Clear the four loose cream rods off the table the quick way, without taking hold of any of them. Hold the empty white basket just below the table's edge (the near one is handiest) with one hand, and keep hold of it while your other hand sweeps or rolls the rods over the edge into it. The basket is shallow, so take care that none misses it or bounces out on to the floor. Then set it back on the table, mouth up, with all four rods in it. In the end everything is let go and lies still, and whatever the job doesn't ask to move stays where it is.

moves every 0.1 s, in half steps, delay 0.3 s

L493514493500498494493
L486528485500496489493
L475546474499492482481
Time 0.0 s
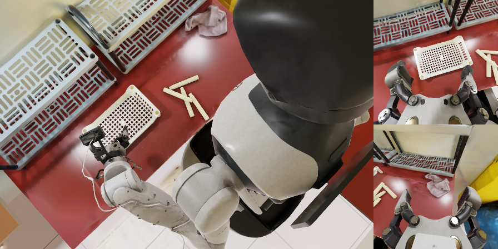C581 R554723399418524551553498585121e634705293 L427722278458560568586501552120e518705198

L470554468499490476484
L477540475499494482491
L475540477501494483481
L473552474501492477483
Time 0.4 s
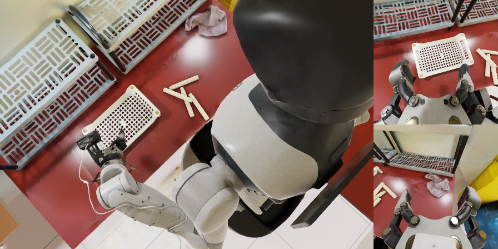C581 R554723399418524551553498585121e634705293 L425729275463564567583491555104e515705198

L473552471499490479490
L471550469499490479481
L471554469501492477482
L471550469499492479489
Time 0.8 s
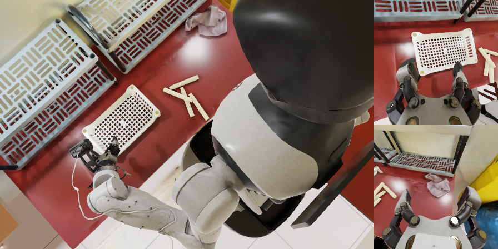C581 R554723399418524551553498585121e634705293 L420738270469569566578479559084e510706198

L477542475499492482484e462490489
L479534481500494486486e467488485
L485530484499496487492
L489524488500496489500
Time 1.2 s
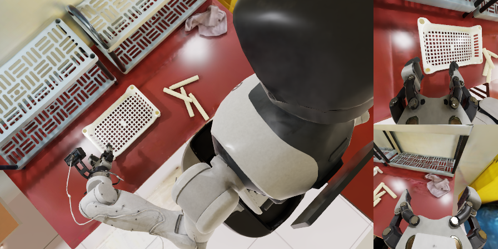C581 R554723399418524551553498585121e634705293 L415748264476573564571467563063e503706198

L490518490500498492500
L495512494
L494508497500500497493e488490487
L496510496500498497493e486488485
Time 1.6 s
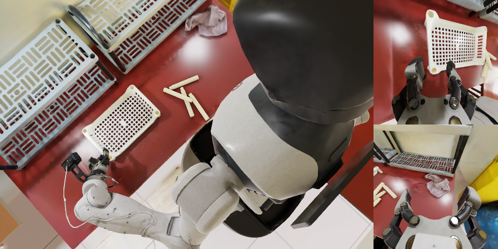C581 R554723399418524551553498585121e634705293 L412754261480574564565461565052e498704197

L497514491499498496495
L499514493500500494500
L495510494500500494500
L496508496499498496500
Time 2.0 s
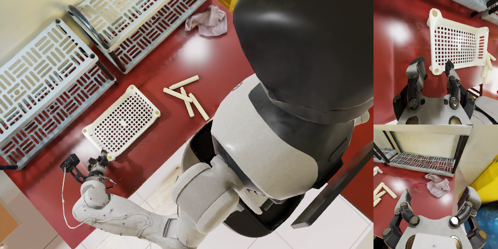C581 R554723399418524551553498585121e634705293 L411756260481575564564460566046e496703195

L499506499
hold
hold
hold
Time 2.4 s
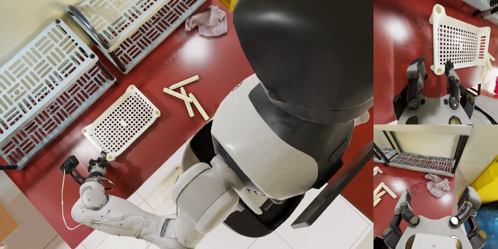C581 R554723399418524551553498585121e634705293 L410757259483575564562458566045e494703196

hold
L497516514
L493530528
L496534537
L498530532
L499524528
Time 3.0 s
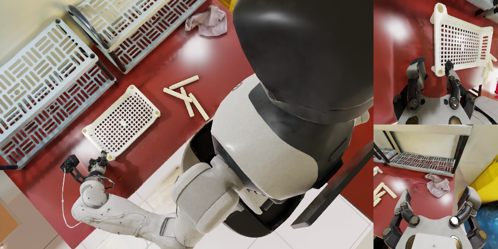C581 R554723399418524551553498585121e634705293 L410760261483576563562458567045e493703197

L498520524
L498512516
L500510511
L500510511
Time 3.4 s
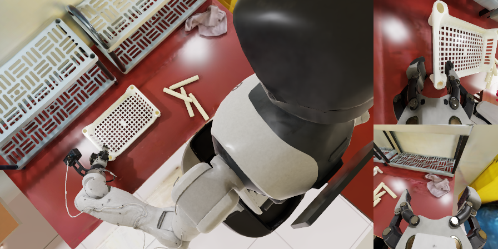C581 R554723399418524551553498585121e634705293 L409766267483576563562458567045e491705201

L500510511
L500508511
L500508511
L500508511
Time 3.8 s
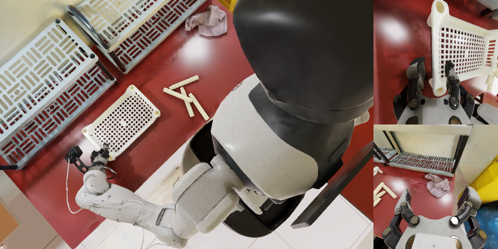C581 R554723399418524551553498585121e634705293 L408768269483576563562458567045e491706203

L498508510
L500504506
hold
hold
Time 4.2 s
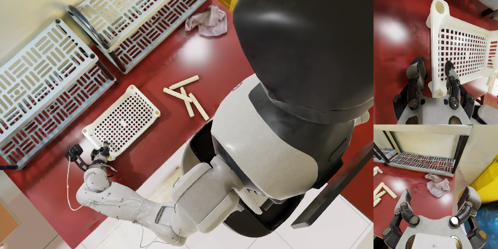C581 R554723399418524551553498585121e634705293 L408770271483576563562458567045e490706204

hold
L501500501500500500460
L501500501500500500460
L500500500500500500469
L500500500500500500489
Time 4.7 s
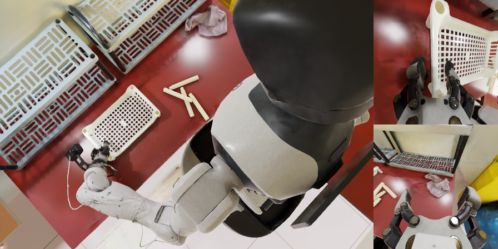C581 R554723399418524551553498585121e634705293 L408770271483576563562458567038e490706205

L500500500500500500493
L500500500500500500493
L500500500500500500493
L500486500
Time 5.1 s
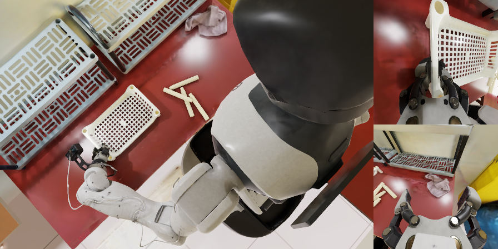C581 R554723399418524551553498585121e634705293 L408770271483576563562458566008e490706204

L500474500
L497456500
L496448498
L496452498
L499462499
L499480499
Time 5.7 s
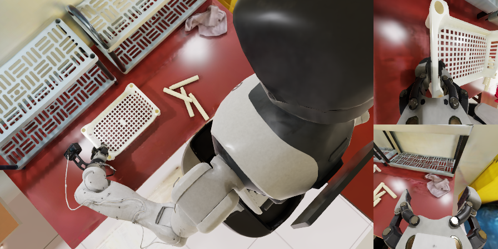C581 R554723399418524551553498585121e634705293 L409764272484576563561458566008e490706203

L497492500
hold
hold
hold
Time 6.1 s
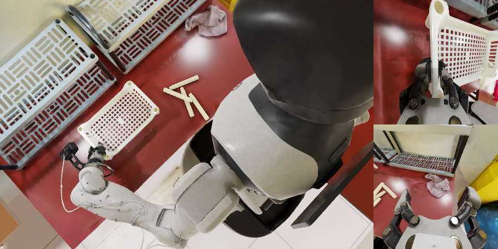C581 R554723399418524551553498585121e634705293 L408759272483575563562458566008e491705202

hold
L512498483
L525500468
L538504450
L547504445
L544504448
L543504449
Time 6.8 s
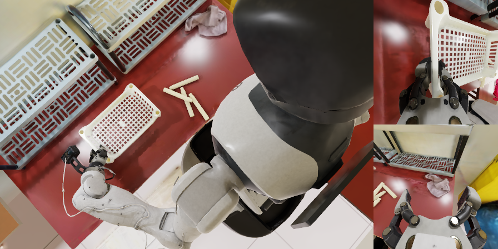C581 R554723399418524551553498585121e634705293 L411758267483575564562458566008e494704199

Re511494503 L544504445
Re513494505 L547504442e548476463
L532504461e529482473
R494502497499500499500 L532504461
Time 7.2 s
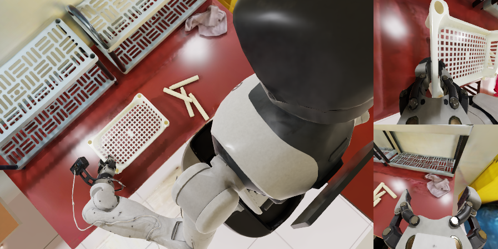C581 R554723399418524552553498585121e634705293 L420758257483575563562458566008e503702193

R489504494497500497500 L541500453500502500493
R488502493497498497500 L546504441
R490500495 L530504461
R486502494496500498495 L531502463
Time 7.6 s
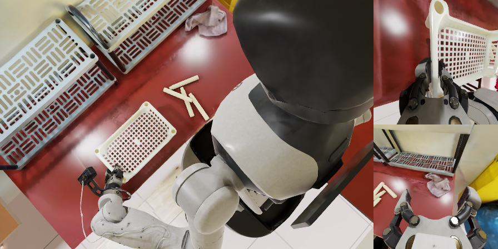C581 R554724399418526551553498585121e635704294 L428759248484575564562458566008e511698187

R480504491493500496495 L541500453
R476504487493498496500 L547504439500500500493
R483500491 L531504460
R479502489496498496495 L530502461
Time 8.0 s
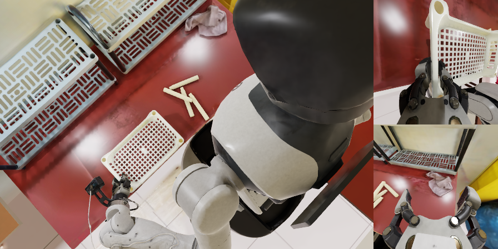C581 R551725397418529550552500585118e635705294 L435759239484576563563458566008e519695184

R472508485492498491495 L540500452
R465506480490496493500 L549504441
R478500488494498497500 L532504461e519468479
R475502488496498496494 L530504461e516464476
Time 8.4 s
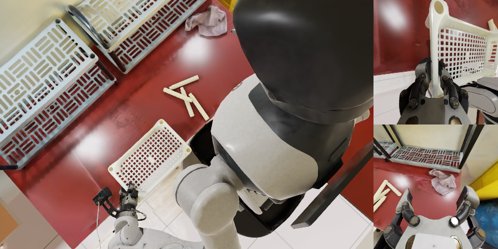C581 R548727394419535548551502586114e634706295 L442759229484575564563458565008e526690181

R469510482492498491495 L543504449499504499493
R463508478490496493500 L550504439
R475502488494498497500 L531502460
R475504488493498496494 L530506461
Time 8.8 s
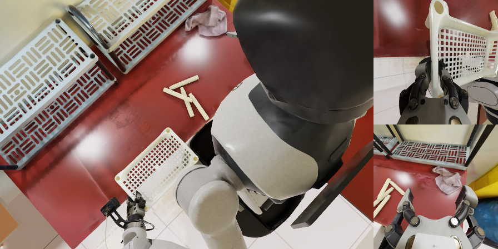C581 R543729391421542544551504586109e633707297 L450760221484575564564458565008e531684178

R468510481489498491494 L540506452e516464485
R460508477490496493500 L549510441e510438466
R454510474489496491495 L548530446
R451516472485496487495 L545548452
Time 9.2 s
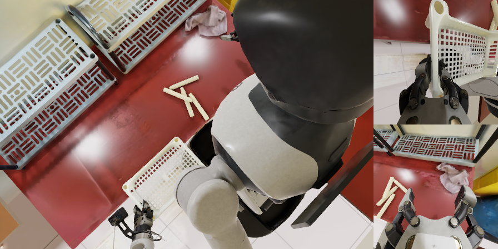C581 R538731388422548541550507586106e631709299 L456760213485575564565458564008e535680177

R464508482490496493500 L532536470e464456468
R468506486493496496494 L520544484e467490485
R468514481490498490495 L512564492
R464512479489498491500 L510566496
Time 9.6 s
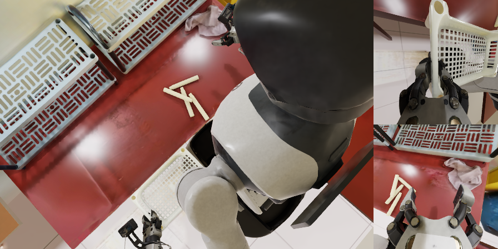C581 R530735382426558534549512587099e626713305 L463765203483575564564459565008e534670171

R461510479489496491494 L503564503e462532503
R461514479488496490495 L503570503504500499493e452534504
R461512479489498491500 L504570502
R456514473486498491494 L505570506
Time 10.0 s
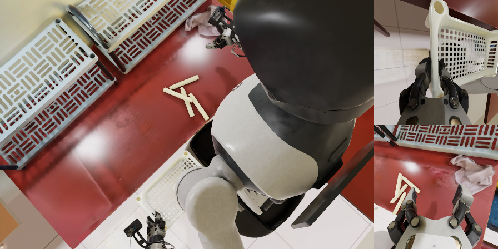C581 R523737378430566527547515587093e619716310 L466777200485576563564459565008e528673170

R447518467483496488495e463508548 L504570513e460538516
R442520467482496487492e461504558 L519548532e477514505
R446520469483494485494 L537528545
R454516474486496488492 L548510557
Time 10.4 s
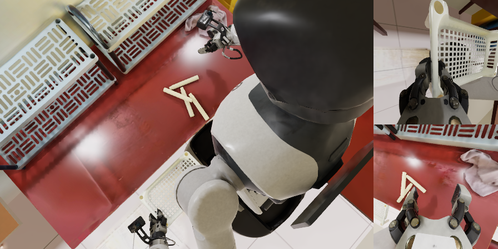C581 R515740372435574518547521586087e611718315 L467791200485575564564458564008e522680172

R460514477489498491494 L550504560
R463514478489498491500e476494547 L549500561e516478491
R463514478488498490495e481492556 L548498562e510478488
R469516485492496488495 L555498561
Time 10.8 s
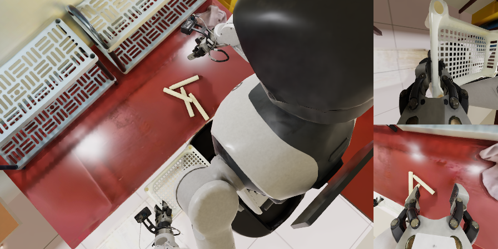C581 R505744366442581508547526584078e601719324 L472797209485575564564458565008e522682173

R468516483490496490500 L552498561
R478510488492500494500e488490536 L535498541
R478510488492500494495e493488545 L534498542
R478518488493498490495 L541500549
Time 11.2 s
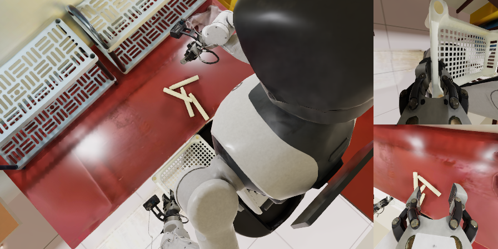C581 R498747361448585499547529583072e595717332 L481797221485575564564458565008e526679173

R469518482492498488500 L552500564
R479510487493498493500e483486535 L533500541
R481514488495498494495e486484538 L533498541
R479526492498500489495 L539500551
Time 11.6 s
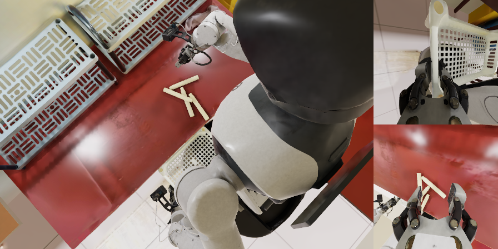C581 R492749358452588493548532582068e590715338 L488797231485575564564458564008e531679174

R474528486495500486500 L552498564
R481516488495500491500e479482530 L534498542
R488520493499500493500e489482535 L533498541
R492532500503500489500 L539500551
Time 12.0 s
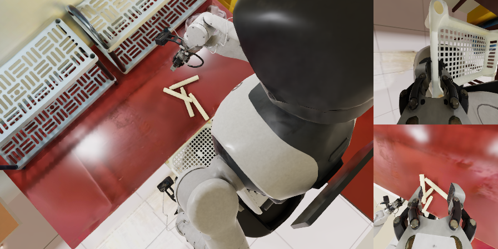C581 R487752354458590488549533581063e585713343 L495797240485575564564458564008e536680177

R486536491500500486500 L550498565
R489522494500500492500e482484522 L531498545
R494518497503502494500e493482528 L526496539
R503522509507502493500 L527500538
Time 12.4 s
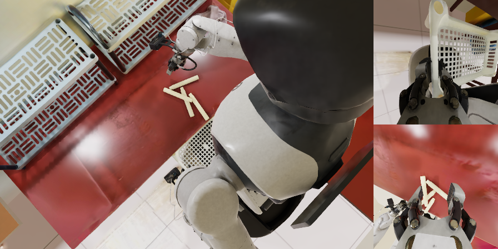C581 R484756352463592487550532581063e581710347 L501797248485575564564458565008e540680180

R503524503504500493500 L531498542
R500518503503502494500 L523498533
R500514500e496484523 L518498527
R501510501e500482530 L511498517
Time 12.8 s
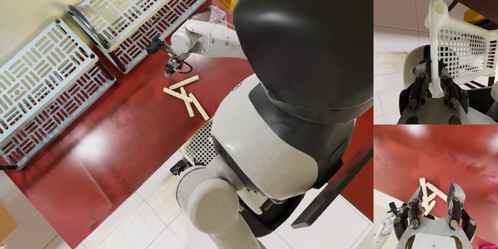C581 R482760351468594488551528582063e577707350 L508797257485575564564458564008e544682183

R508512512504500496500 L509498516
R505512509504502496500 L509500516
R504512504 L511498517
R503510503502502496500e498486518 L511498515
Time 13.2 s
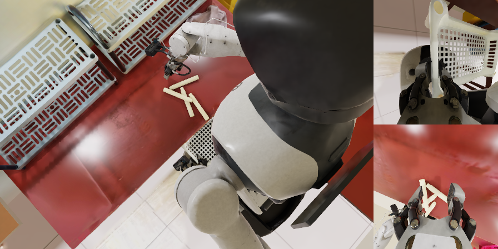C581 R481762350469594489551526582063e576705353 L511797261485575564564457564008e545682184

R503510503e496482523 L511498515
R505510511 L511500515
R505510509 L508500514
R505508506 L505498509
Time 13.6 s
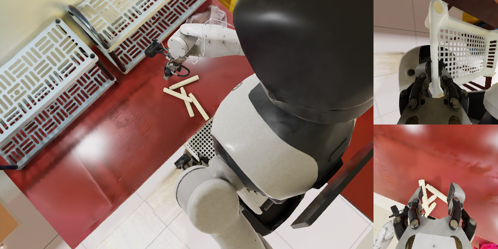C581 R481763349471595489552525582063e575704354 L513797263485575564564457564008e546683185

R505506506e501494510 L504498504
R504506504e501494510 L503500503
R505506509 L503500503
R504504504 L503500503
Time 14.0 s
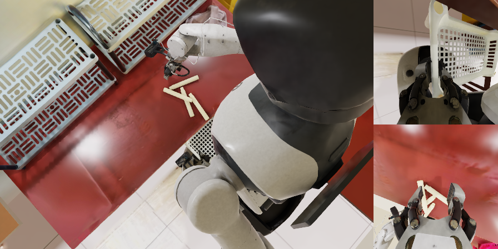C581 R481764350471595490552524582063e575702356 L514797264485575564564457564008e547683186

R504502502 L503500503
hold
hold
hold
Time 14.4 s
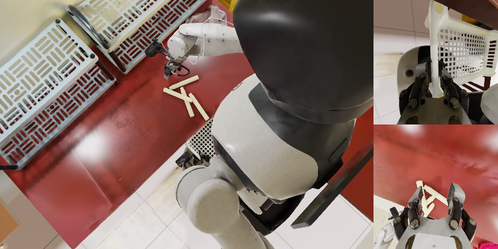C581 R481764351472595491552523582063e575702357 L514797265485575564564457564008e547683186

hold
hold
R499506501503498497500
R500512503507496496500
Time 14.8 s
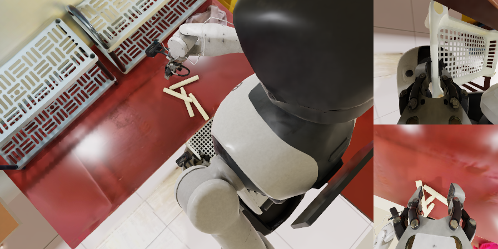C581 R482764351472596491553524582063e575702357 L514797265485575565564457564008e547683186

R499512501504496496500
R499512499503496497500
R499514501504496496500e490486512
R500512500504496496500e490484515
R501512507507496496500
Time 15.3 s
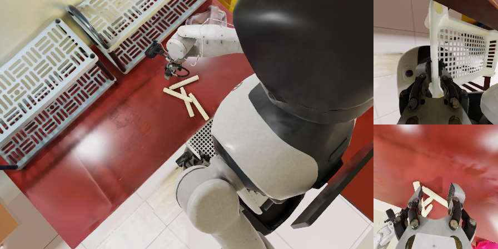C581 R482766351474596493552520583063e574701357 L514797265485575565564457564008e547683186

R503516506506496495500
R501514501504496496500
R497510500503496497500
R499512501504496496500e487488507
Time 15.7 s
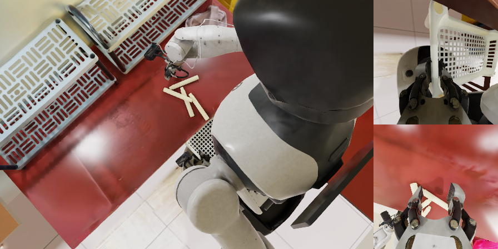C581 R482769352477597496550515585063e572699359 L514797265485575565564457564008e547683186

R499512501504496496500e488486508
R500510503
R499510499
R499512496
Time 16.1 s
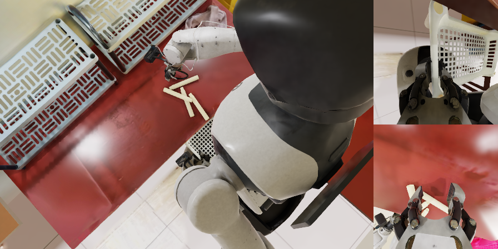C581 R482771352480598498548512587063e570698359 L514797265485575565564457564008e547683186

R499514496
R502514496
R502514496
R500514494
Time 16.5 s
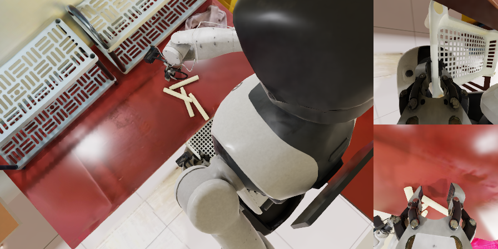C581 R482773353480598499547510587063e569697359 L514797265485575565564457564008e547683186

R500500500
R500500500
hold
R497496497
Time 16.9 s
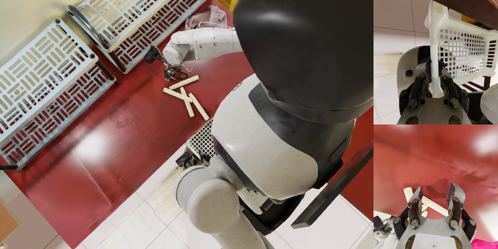C581 R481774353480598499547511588063e569697359 L514797265485575565564457564008e547683186

hold
hold
R508496482500500503500
R518494467
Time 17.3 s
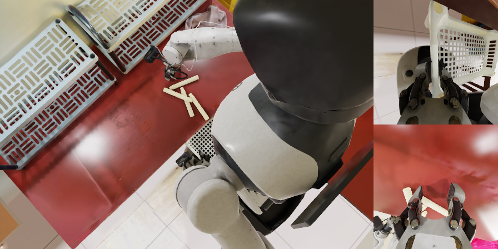C581 R482774353480598499547510587063e569697359 L514797265485575565564457564008e547683186

R530500459
R535504456
R537506454
R538506456
R540508455
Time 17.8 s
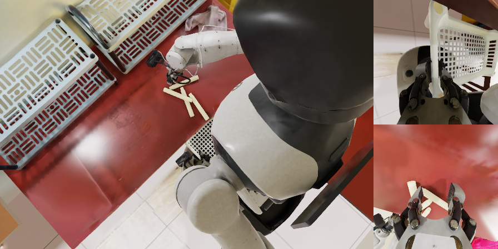C581 R484772348479598499547511587063e572699359 L514797265485575565564457564008e547683186

R538506456
R537504454
R538504456
R537504454
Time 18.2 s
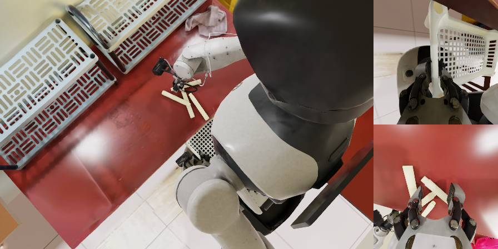C581 R491772338479598499548511587063e578702359 L514797265485575565564457564008e547683186

R535504456
R535504456
R537504457
R537504457
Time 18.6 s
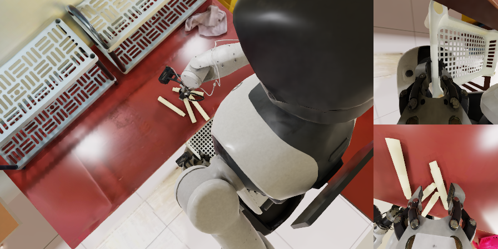C581 R498772329479598499547511587063e583704358 L514797265485575565564457564008e547683186

R537504457499498496500
R537504457497496494500e519520477
R533504456496496496500
R533502453496496496500
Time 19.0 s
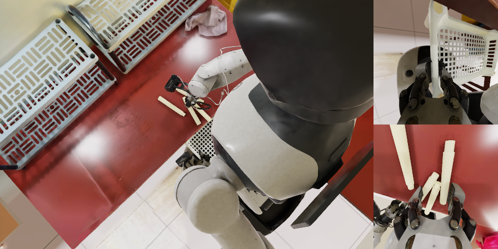C581 R505772320479598499547511587063e586706356 L514797265485575565564457564008e547683186

R533502456497496497500
R531502454497492497500
R531502454497490497500
R531500457497488497500
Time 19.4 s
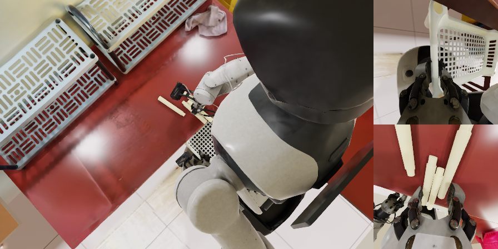C581 R512773312483598498545510589063e589709352 L514797265485575565564457564008e547683186

R533500456497486497500
R528502463499486496500
R529504467499488496500
R513488485496492504500
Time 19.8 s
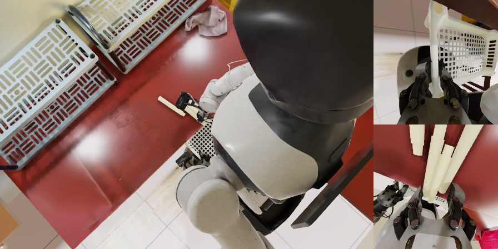C581 R518773304485599495539511592063e592711349 L514797265485575565564457564008e547683186

R500472497491496511500
R490460512488500514500
R487454518487502512500
R468462533493504510500
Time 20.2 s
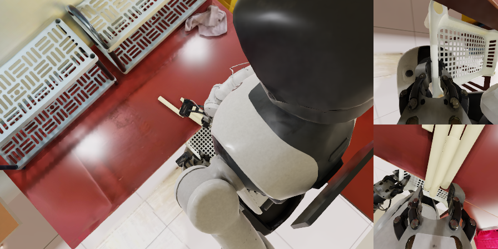C581 R521771299484598491531514594063e593711350 L514797265485575565564457564008e547683186

R452472542497504508500
R451478541498504507500
R448488541501504504500
R443498545504504502500
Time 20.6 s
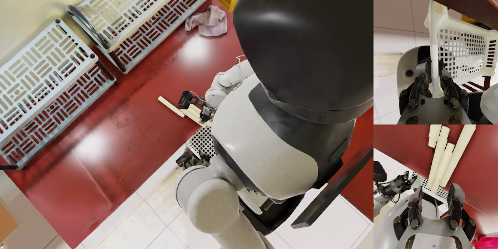C581 R518763301477596484531523592063e597710352 L514797265485575565564457564008e547683186

R440500548506504500500
R439500546507504499500
R439500546506504500500
R439500546506504500500
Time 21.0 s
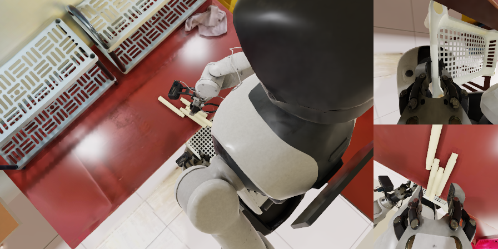C581 R506761311474595485532523592063e591708353 L514797265485575565564457564008e547683186

R440500548504504499500e449476515
R439500546504504499500e447472517
R439500552508504500500
R446492542506502500500
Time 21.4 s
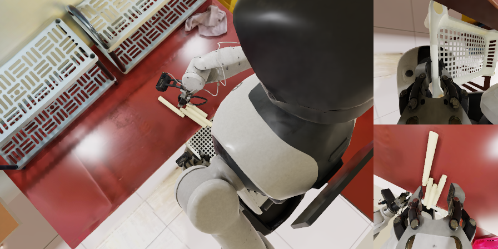C581 R494761320474596489534520592063e581706354 L514797265485575565564457564008e547683186

R455486534
R462486530
R469490526e471474513
R480494516e480476516
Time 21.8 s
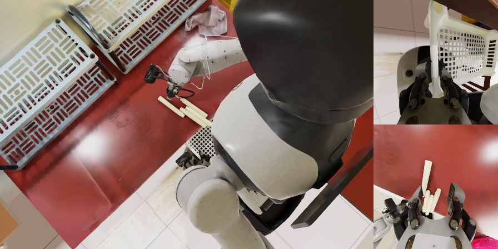C581 R482760328474596493536517592063e572701356 L514797265485575565564457564008e547683186

R484494518
R485494514
R487494512
R488494511
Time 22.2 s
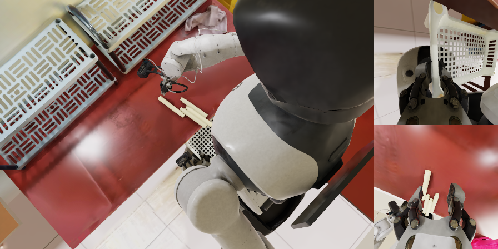C581 R477758332474596493536517592063e567697357 L514797265485575565564457564008e547683186

R490496510e487480512
R488494508e487476515
R490496518
R494500514
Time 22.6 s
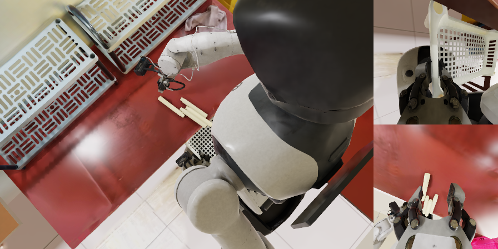C581 R474756334474596492536517592063e565696358 L514797265485575565564457564008e547683186

R497500503
hold
hold
hold
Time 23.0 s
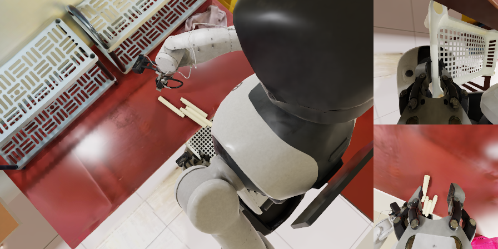C581 R473756336474596493536516592063e563693359 L514797265485575565564457564008e547683186

hold
R497504491501496501492 L489500488
R492506483504488504492 L478500477
R488510470504478507486 L462502462
R487514460505472509489 L456502456
R486516456505470509484 L460502461
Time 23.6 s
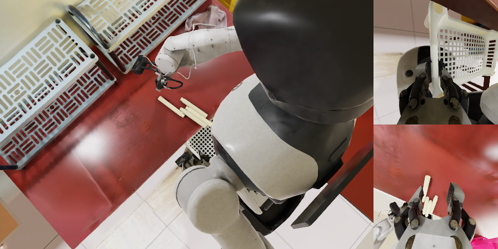C581 R472756335473596493534516593058e563693359 L513797264485575565563457564008e546683186

R485516451505468509489e486494494 L468500469
R483518453507468510484e485494492 L484500482
R483516458507468510488 L495500491
R483516458507470510483
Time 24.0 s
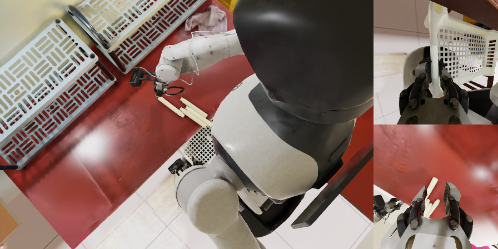C581 R469758327468594491513514598040e561693357 L505797257485575565563457564008e543683183

R482514457507470510488
R486516461505472509487
R487516468504478507492
R494526481503486503494
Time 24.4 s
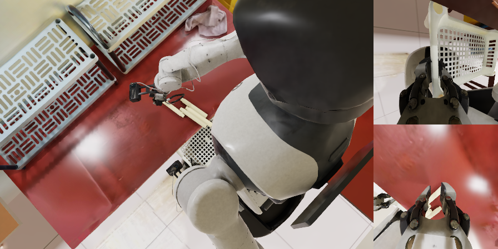C581 R465761319464592487492510599023e558693355 L504797256485575565564457564008e542682182

R498534489501492501500
R502534496
R502526496
R502520496
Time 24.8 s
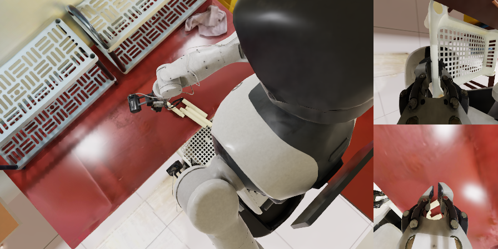C581 R462765312461591484474506596009e555693352 L504797255485575565564457564008e542682182

R503518497
R501516499
R501516499
R501516499
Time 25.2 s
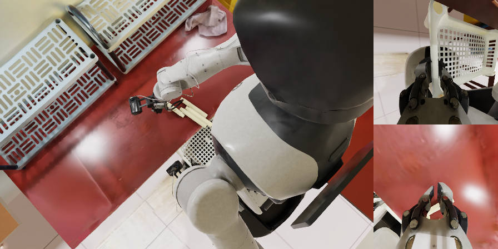C581 R462770312461591484474506596008e555694350 L504797255485575565564457564008e542682182

R503516497
R501512499
R501508499
R501504499
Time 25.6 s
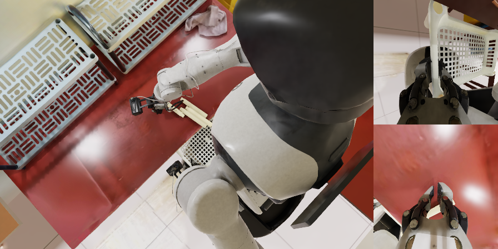C581 R462773312461591484474506596008e555695349 L504797255485575565564457564008e542682182

R503502497
R503502497
hold
hold
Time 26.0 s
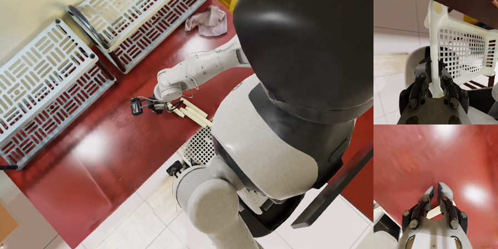C581 R462774312461591484474506596008e555695349 L504797255485575565564457564008e542682182

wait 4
R508502514
R516502526
R527502538499502499500
R531498542497504500500
R532500546497504500500
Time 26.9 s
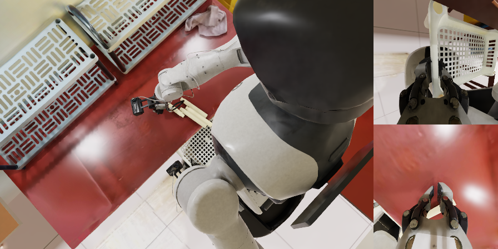C581 R463774313461591483473506596008e556695350 L504797255485575565564457564008e542682182

R534500542496504498500
R535498541497506497500
R537498539497506497500
R541500535496506498500
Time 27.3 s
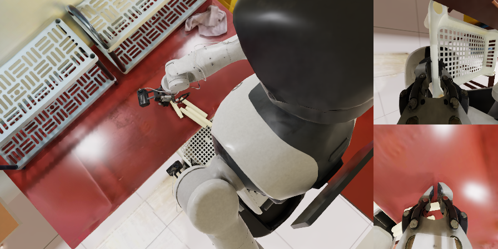C581 R470774321461591483476508597008e563696356 L504797255485575565564457564008e542682182

R544500533496506498500e550510519
R548500519494506497500e549514511
R551500502493508496500
R543500479493508496500
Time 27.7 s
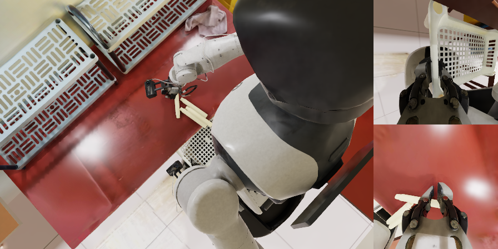C581 R478774329462591483480510597008e572696362 L504797255485575565564457564008e542682182

R535500462494506497500
R526498448
R522500447497500497500
R516500444
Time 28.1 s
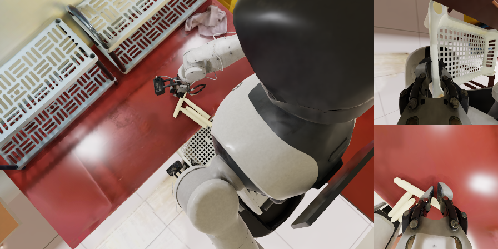C581 R487774328464591481486514598008e580698363 L504797255485575565564457564008e542682182

R512500442497500500500
R513498441e502522476
R512500442e502522473
R510498441
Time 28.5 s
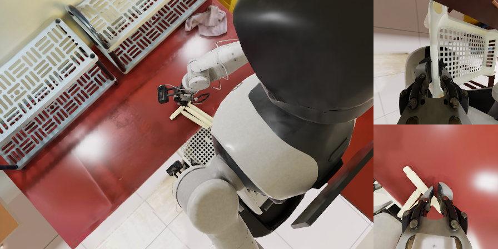C581 R491774318465591481487516598008e581701361 L504797255485575565564457564008e542682182

R509498442
R510498444
R512498445
R513498447
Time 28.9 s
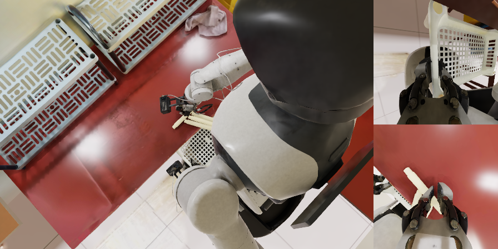C581 R493774308464591480488516598008e582704357 L504797255485575565564457564008e542682182

R515500445
R516500447
R519498447500496500500
R524498450
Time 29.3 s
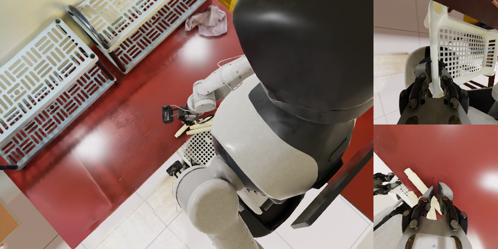C581 R496774297464591480488516598008e581706353 L504797255485575565564457564008e542682182

R527500453500496500500e509516478
R528500460501496501500e513514479
R529498464
R515484481494496505500
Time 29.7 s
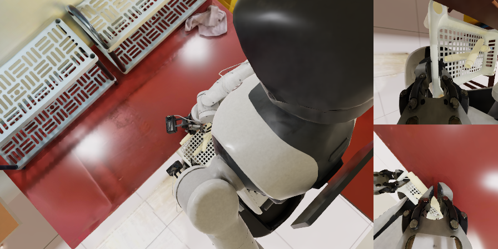C581 R500774288464591480486516598008e581708350 L504797255485575565564457564008e542682182

R501472499490498510500
R490460515494502505500
R487452521
R477450540500506500500
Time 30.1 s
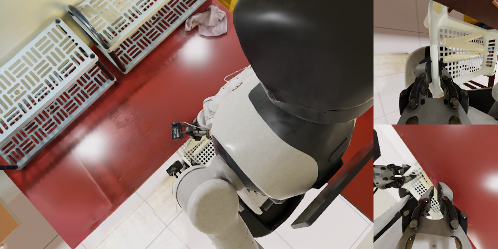C581 R504772283462590478483517597008e583710348 L504797255485575565564457564008e542682182

R475458559500510497500
R478468559502512496500
R480476563502514496500
R482482569500516494500
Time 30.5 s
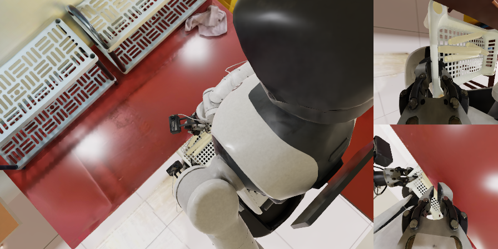C581 R502764288462589477486519597008e584708352 L504797255485575565564457564008e542682182

R482486574503518494500
R485484569503514494500
R487482559502510496500
R486484552500508497500
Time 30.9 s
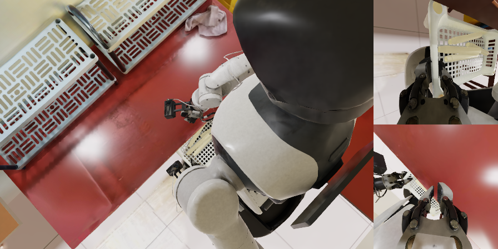C581 R499759300463591481497519598008e584705357 L504797255485575565564457564008e542682182

R489488541500508497500
R492492532501506499500
R490482534e495476527
R489474543e493468534
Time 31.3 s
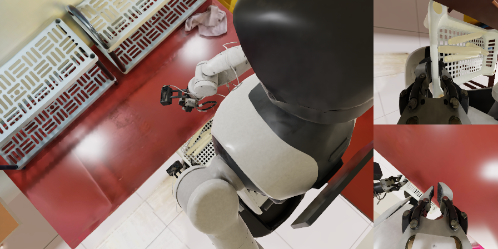C581 R496756311465592484504519598008e584702360 L504797255485575565564457564008e542682182

R488480536
R494494517
hold
hold
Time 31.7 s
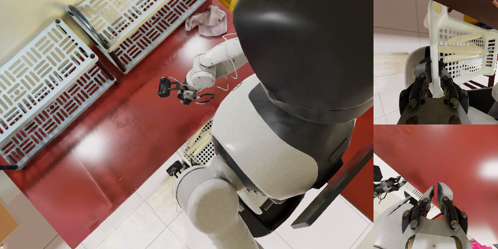C581 R495753317465592484506519598008e583698364 L504797255485575565564457564008e542682182

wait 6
L506500480
L514500462
L519504438
L519504430
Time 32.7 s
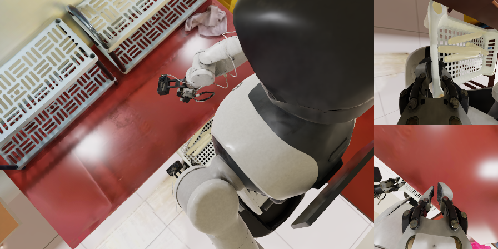C581 R494752318465593485506518598008e583698365 L504796255485575565564457564008e542682182

L494504429
L471504434
L466502452
L465502456
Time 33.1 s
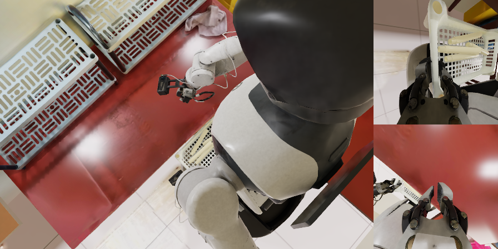C581 R494752318465593485506518598008e583698365 L507796244485574565564457564008e541678179

L456500453
L445502444
L463502463
L463502463
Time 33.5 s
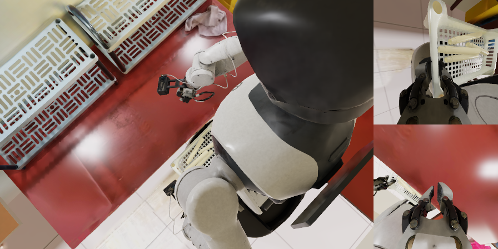C581 R494752318465593485506518598008e583698365 L500797234486575565563456564008e537677175

L455500458
L442502444
L462502465
L463502463
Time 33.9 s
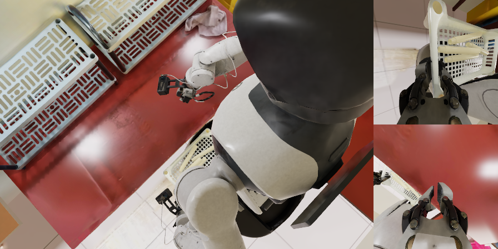C581 R494752318465593485506518598008e583698365 L492797225486575565563456564008e531677173

L456500456
L442502444
L462502465e454496489
L462502465e449492487
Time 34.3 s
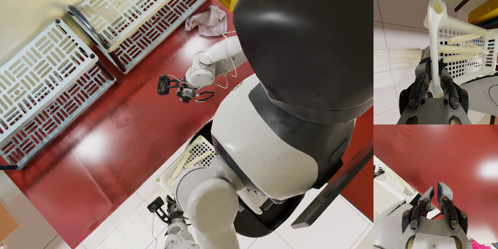C581 R494752318465593485506518598008e583698365 L483797217486575565564456564008e525678172

L463502455
L456502450
L459482462
L463464466e462462480
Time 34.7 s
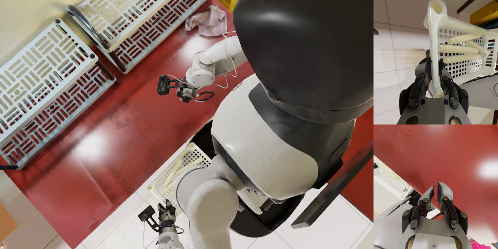C581 R494752318465593485506518598008e583698365 L474796208486575565564457564008e516677170

L481436477e471428467
L500418489
L510404496
L504396496
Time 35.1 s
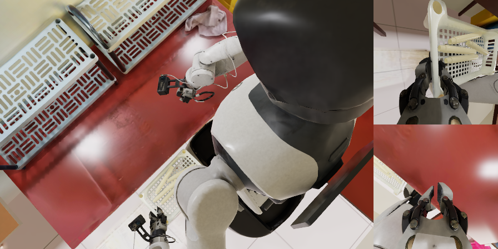C581 R494752318465593485506518598008e583698365 L466791201484574565563457565008e510672167

L498406504
L491418514
L475446535
L465470547e508496500
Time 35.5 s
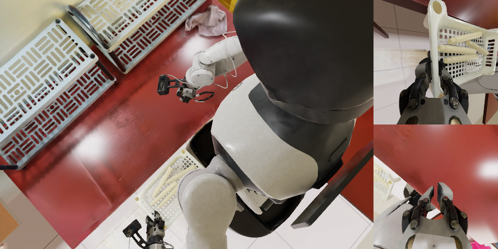C581 R494752318465593485506518598008e583698365 L465771201485574565563457564008e509654161

L470482541e521518502
L462490544500502503493
L456498552
L451498562e489540505
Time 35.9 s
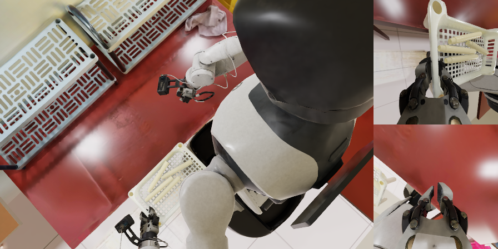C581 R494752318465593485506518598008e583698365 L461761208486575564563457564008e509647160

L469500540e508542506
L463496543504498502493
L456500550
L451500559
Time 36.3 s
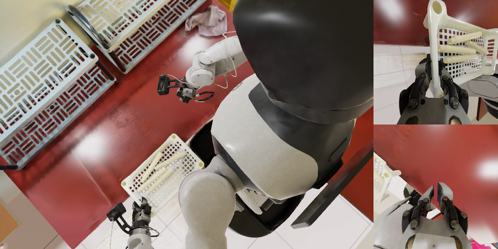C581 R494752318465593485506518598008e583698365 L453761217487576564564458564008e507651161

L470500541e484530507
L470500541501504501493e486532508
L459500550
L450498561
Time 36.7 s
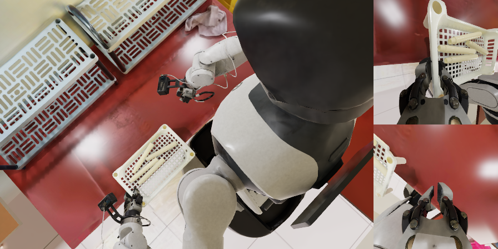C581 R494752318465593485506518598008e583698365 L446761226486575564564457564008e503656162

L469500540
L470500539501502499493
L462504547
L451500559
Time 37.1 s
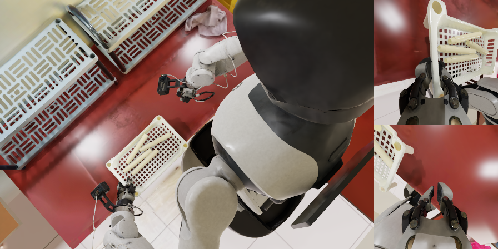C581 R494752318465593485506518598008e583698365 L438761237487575565565457563008e497662164

L469500537
L473504533e480524516
L472512532e477528519
L471508536
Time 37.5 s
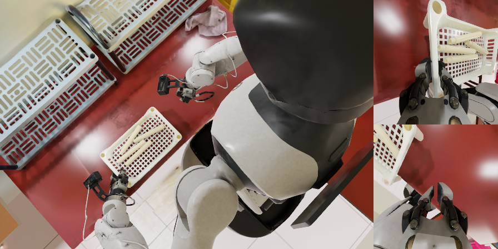C581 R494752318465593485506518598008e583698365 L431761246488574566565456562008e489666167

L482504519
L491512508
L494522503
L496522504
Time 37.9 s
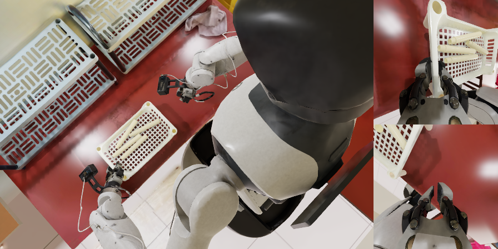C581 R494752318465593485506518598008e583698365 L426763252488574566565456562008e484670171

L496516504
L497510503
L499510501
L499512501
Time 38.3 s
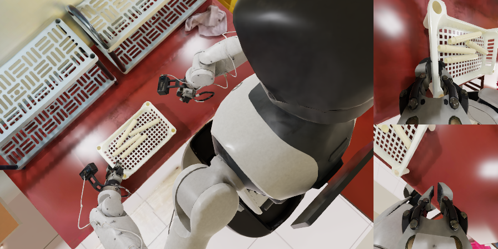C581 R494752318465593485506518598008e583698365 L425767253488575565565456562008e483672172

L499512499
L497512500
L499510501
L499506499
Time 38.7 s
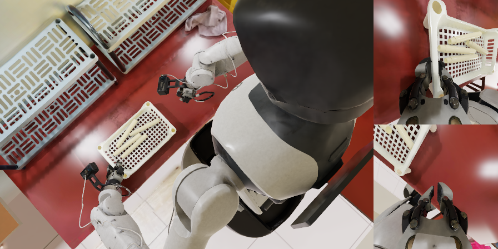C581 R494752318465593485506518598008e583698365 L425769253488575566565456562008e483674173

L500504497
L500504497
L500504497
hold
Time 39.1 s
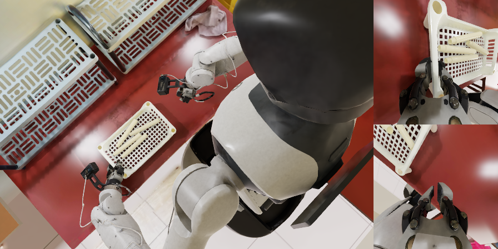C581 R494752318465593485506518598008e583698365 L425770253488574566565456562008e483675174

hold
hold
L500502497500500500538
L500502497500500500538
L500500500501500499529
L500498503503500500510
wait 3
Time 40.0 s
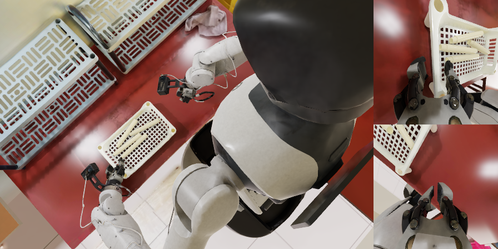C581 R494752318465593485506518598008e583698365 L425770253488574566565456562044e483675174

hold
L502488490
L502478479
L504462466500500500506
L506452459500500500506
L505436462497502500510
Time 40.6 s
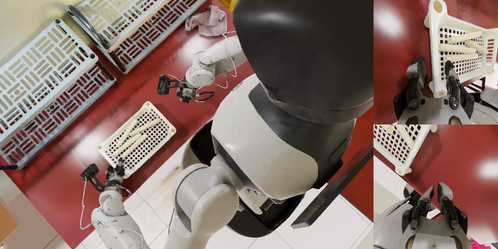C581 R494752318465593485506518598008e583698365 L425769252488574567565455562045e484674173

L507426469497502500508
L503424480499502501510
L505432485500500500507
L502448490500500500507
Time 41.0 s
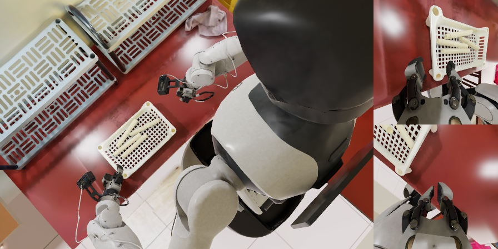C581 R494752318465593485506518598008e583698365 L426757245488574567565455561054e487665168

L499462493
L500482497e514502498
L501496499e510508499
hold
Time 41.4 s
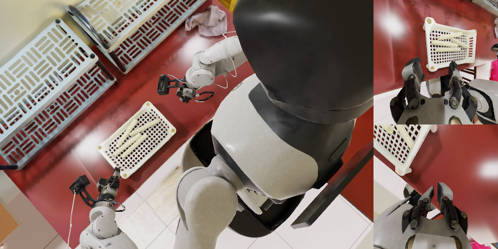C581 R494752318465593485506518598008e583698365 L426745242488574567565455561064e491659164

hold
hold
R500500500500500500540
R500500500500500500540
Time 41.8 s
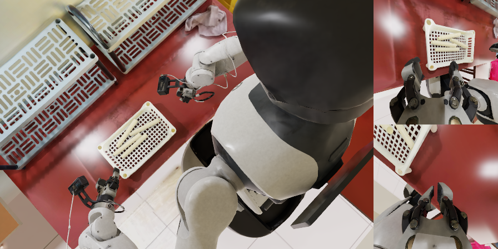C581 R494752318465593485506518598008e583698365 L426743242488574567565455561065e493659164

R500500500500500500540
R500500500500500500526
R500500500500500500514
R500500500500500500505
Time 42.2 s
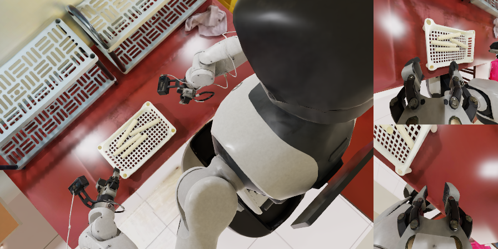C581 R494752318465593485506518598045e583698365 L427743242488574566565455561065e493660164

hold
hold
hold
hold
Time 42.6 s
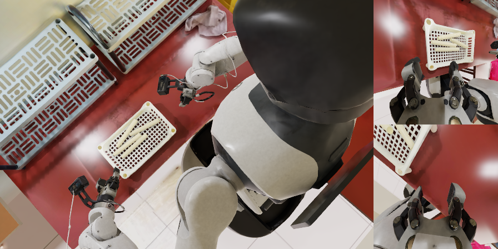C581 R494752318465593485506518598065e583698365 L427744242488574566565455561065e493660164

hold
hold
hold
hold
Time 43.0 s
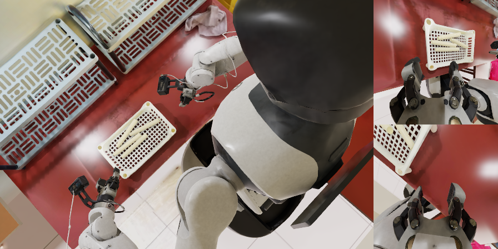C581 R494752318465593485506518598065e583698365 L427744242488574566565455561065e493660164

hold
hold
hold
hold
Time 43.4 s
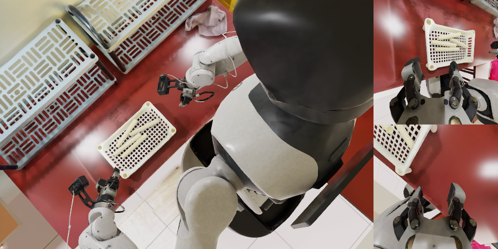C581 R494752318465593485506518598065e583698365 L427744242488574566565455561065e493660164

hold
hold
hold
hold
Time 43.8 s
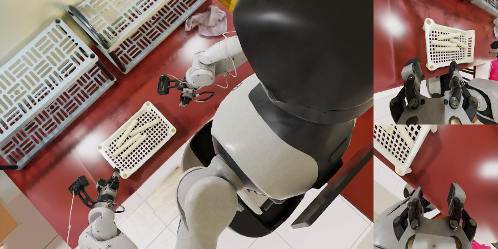C581 R494752318465593485506518598065e583698365 L427744242488574566565455561065e493660164

done
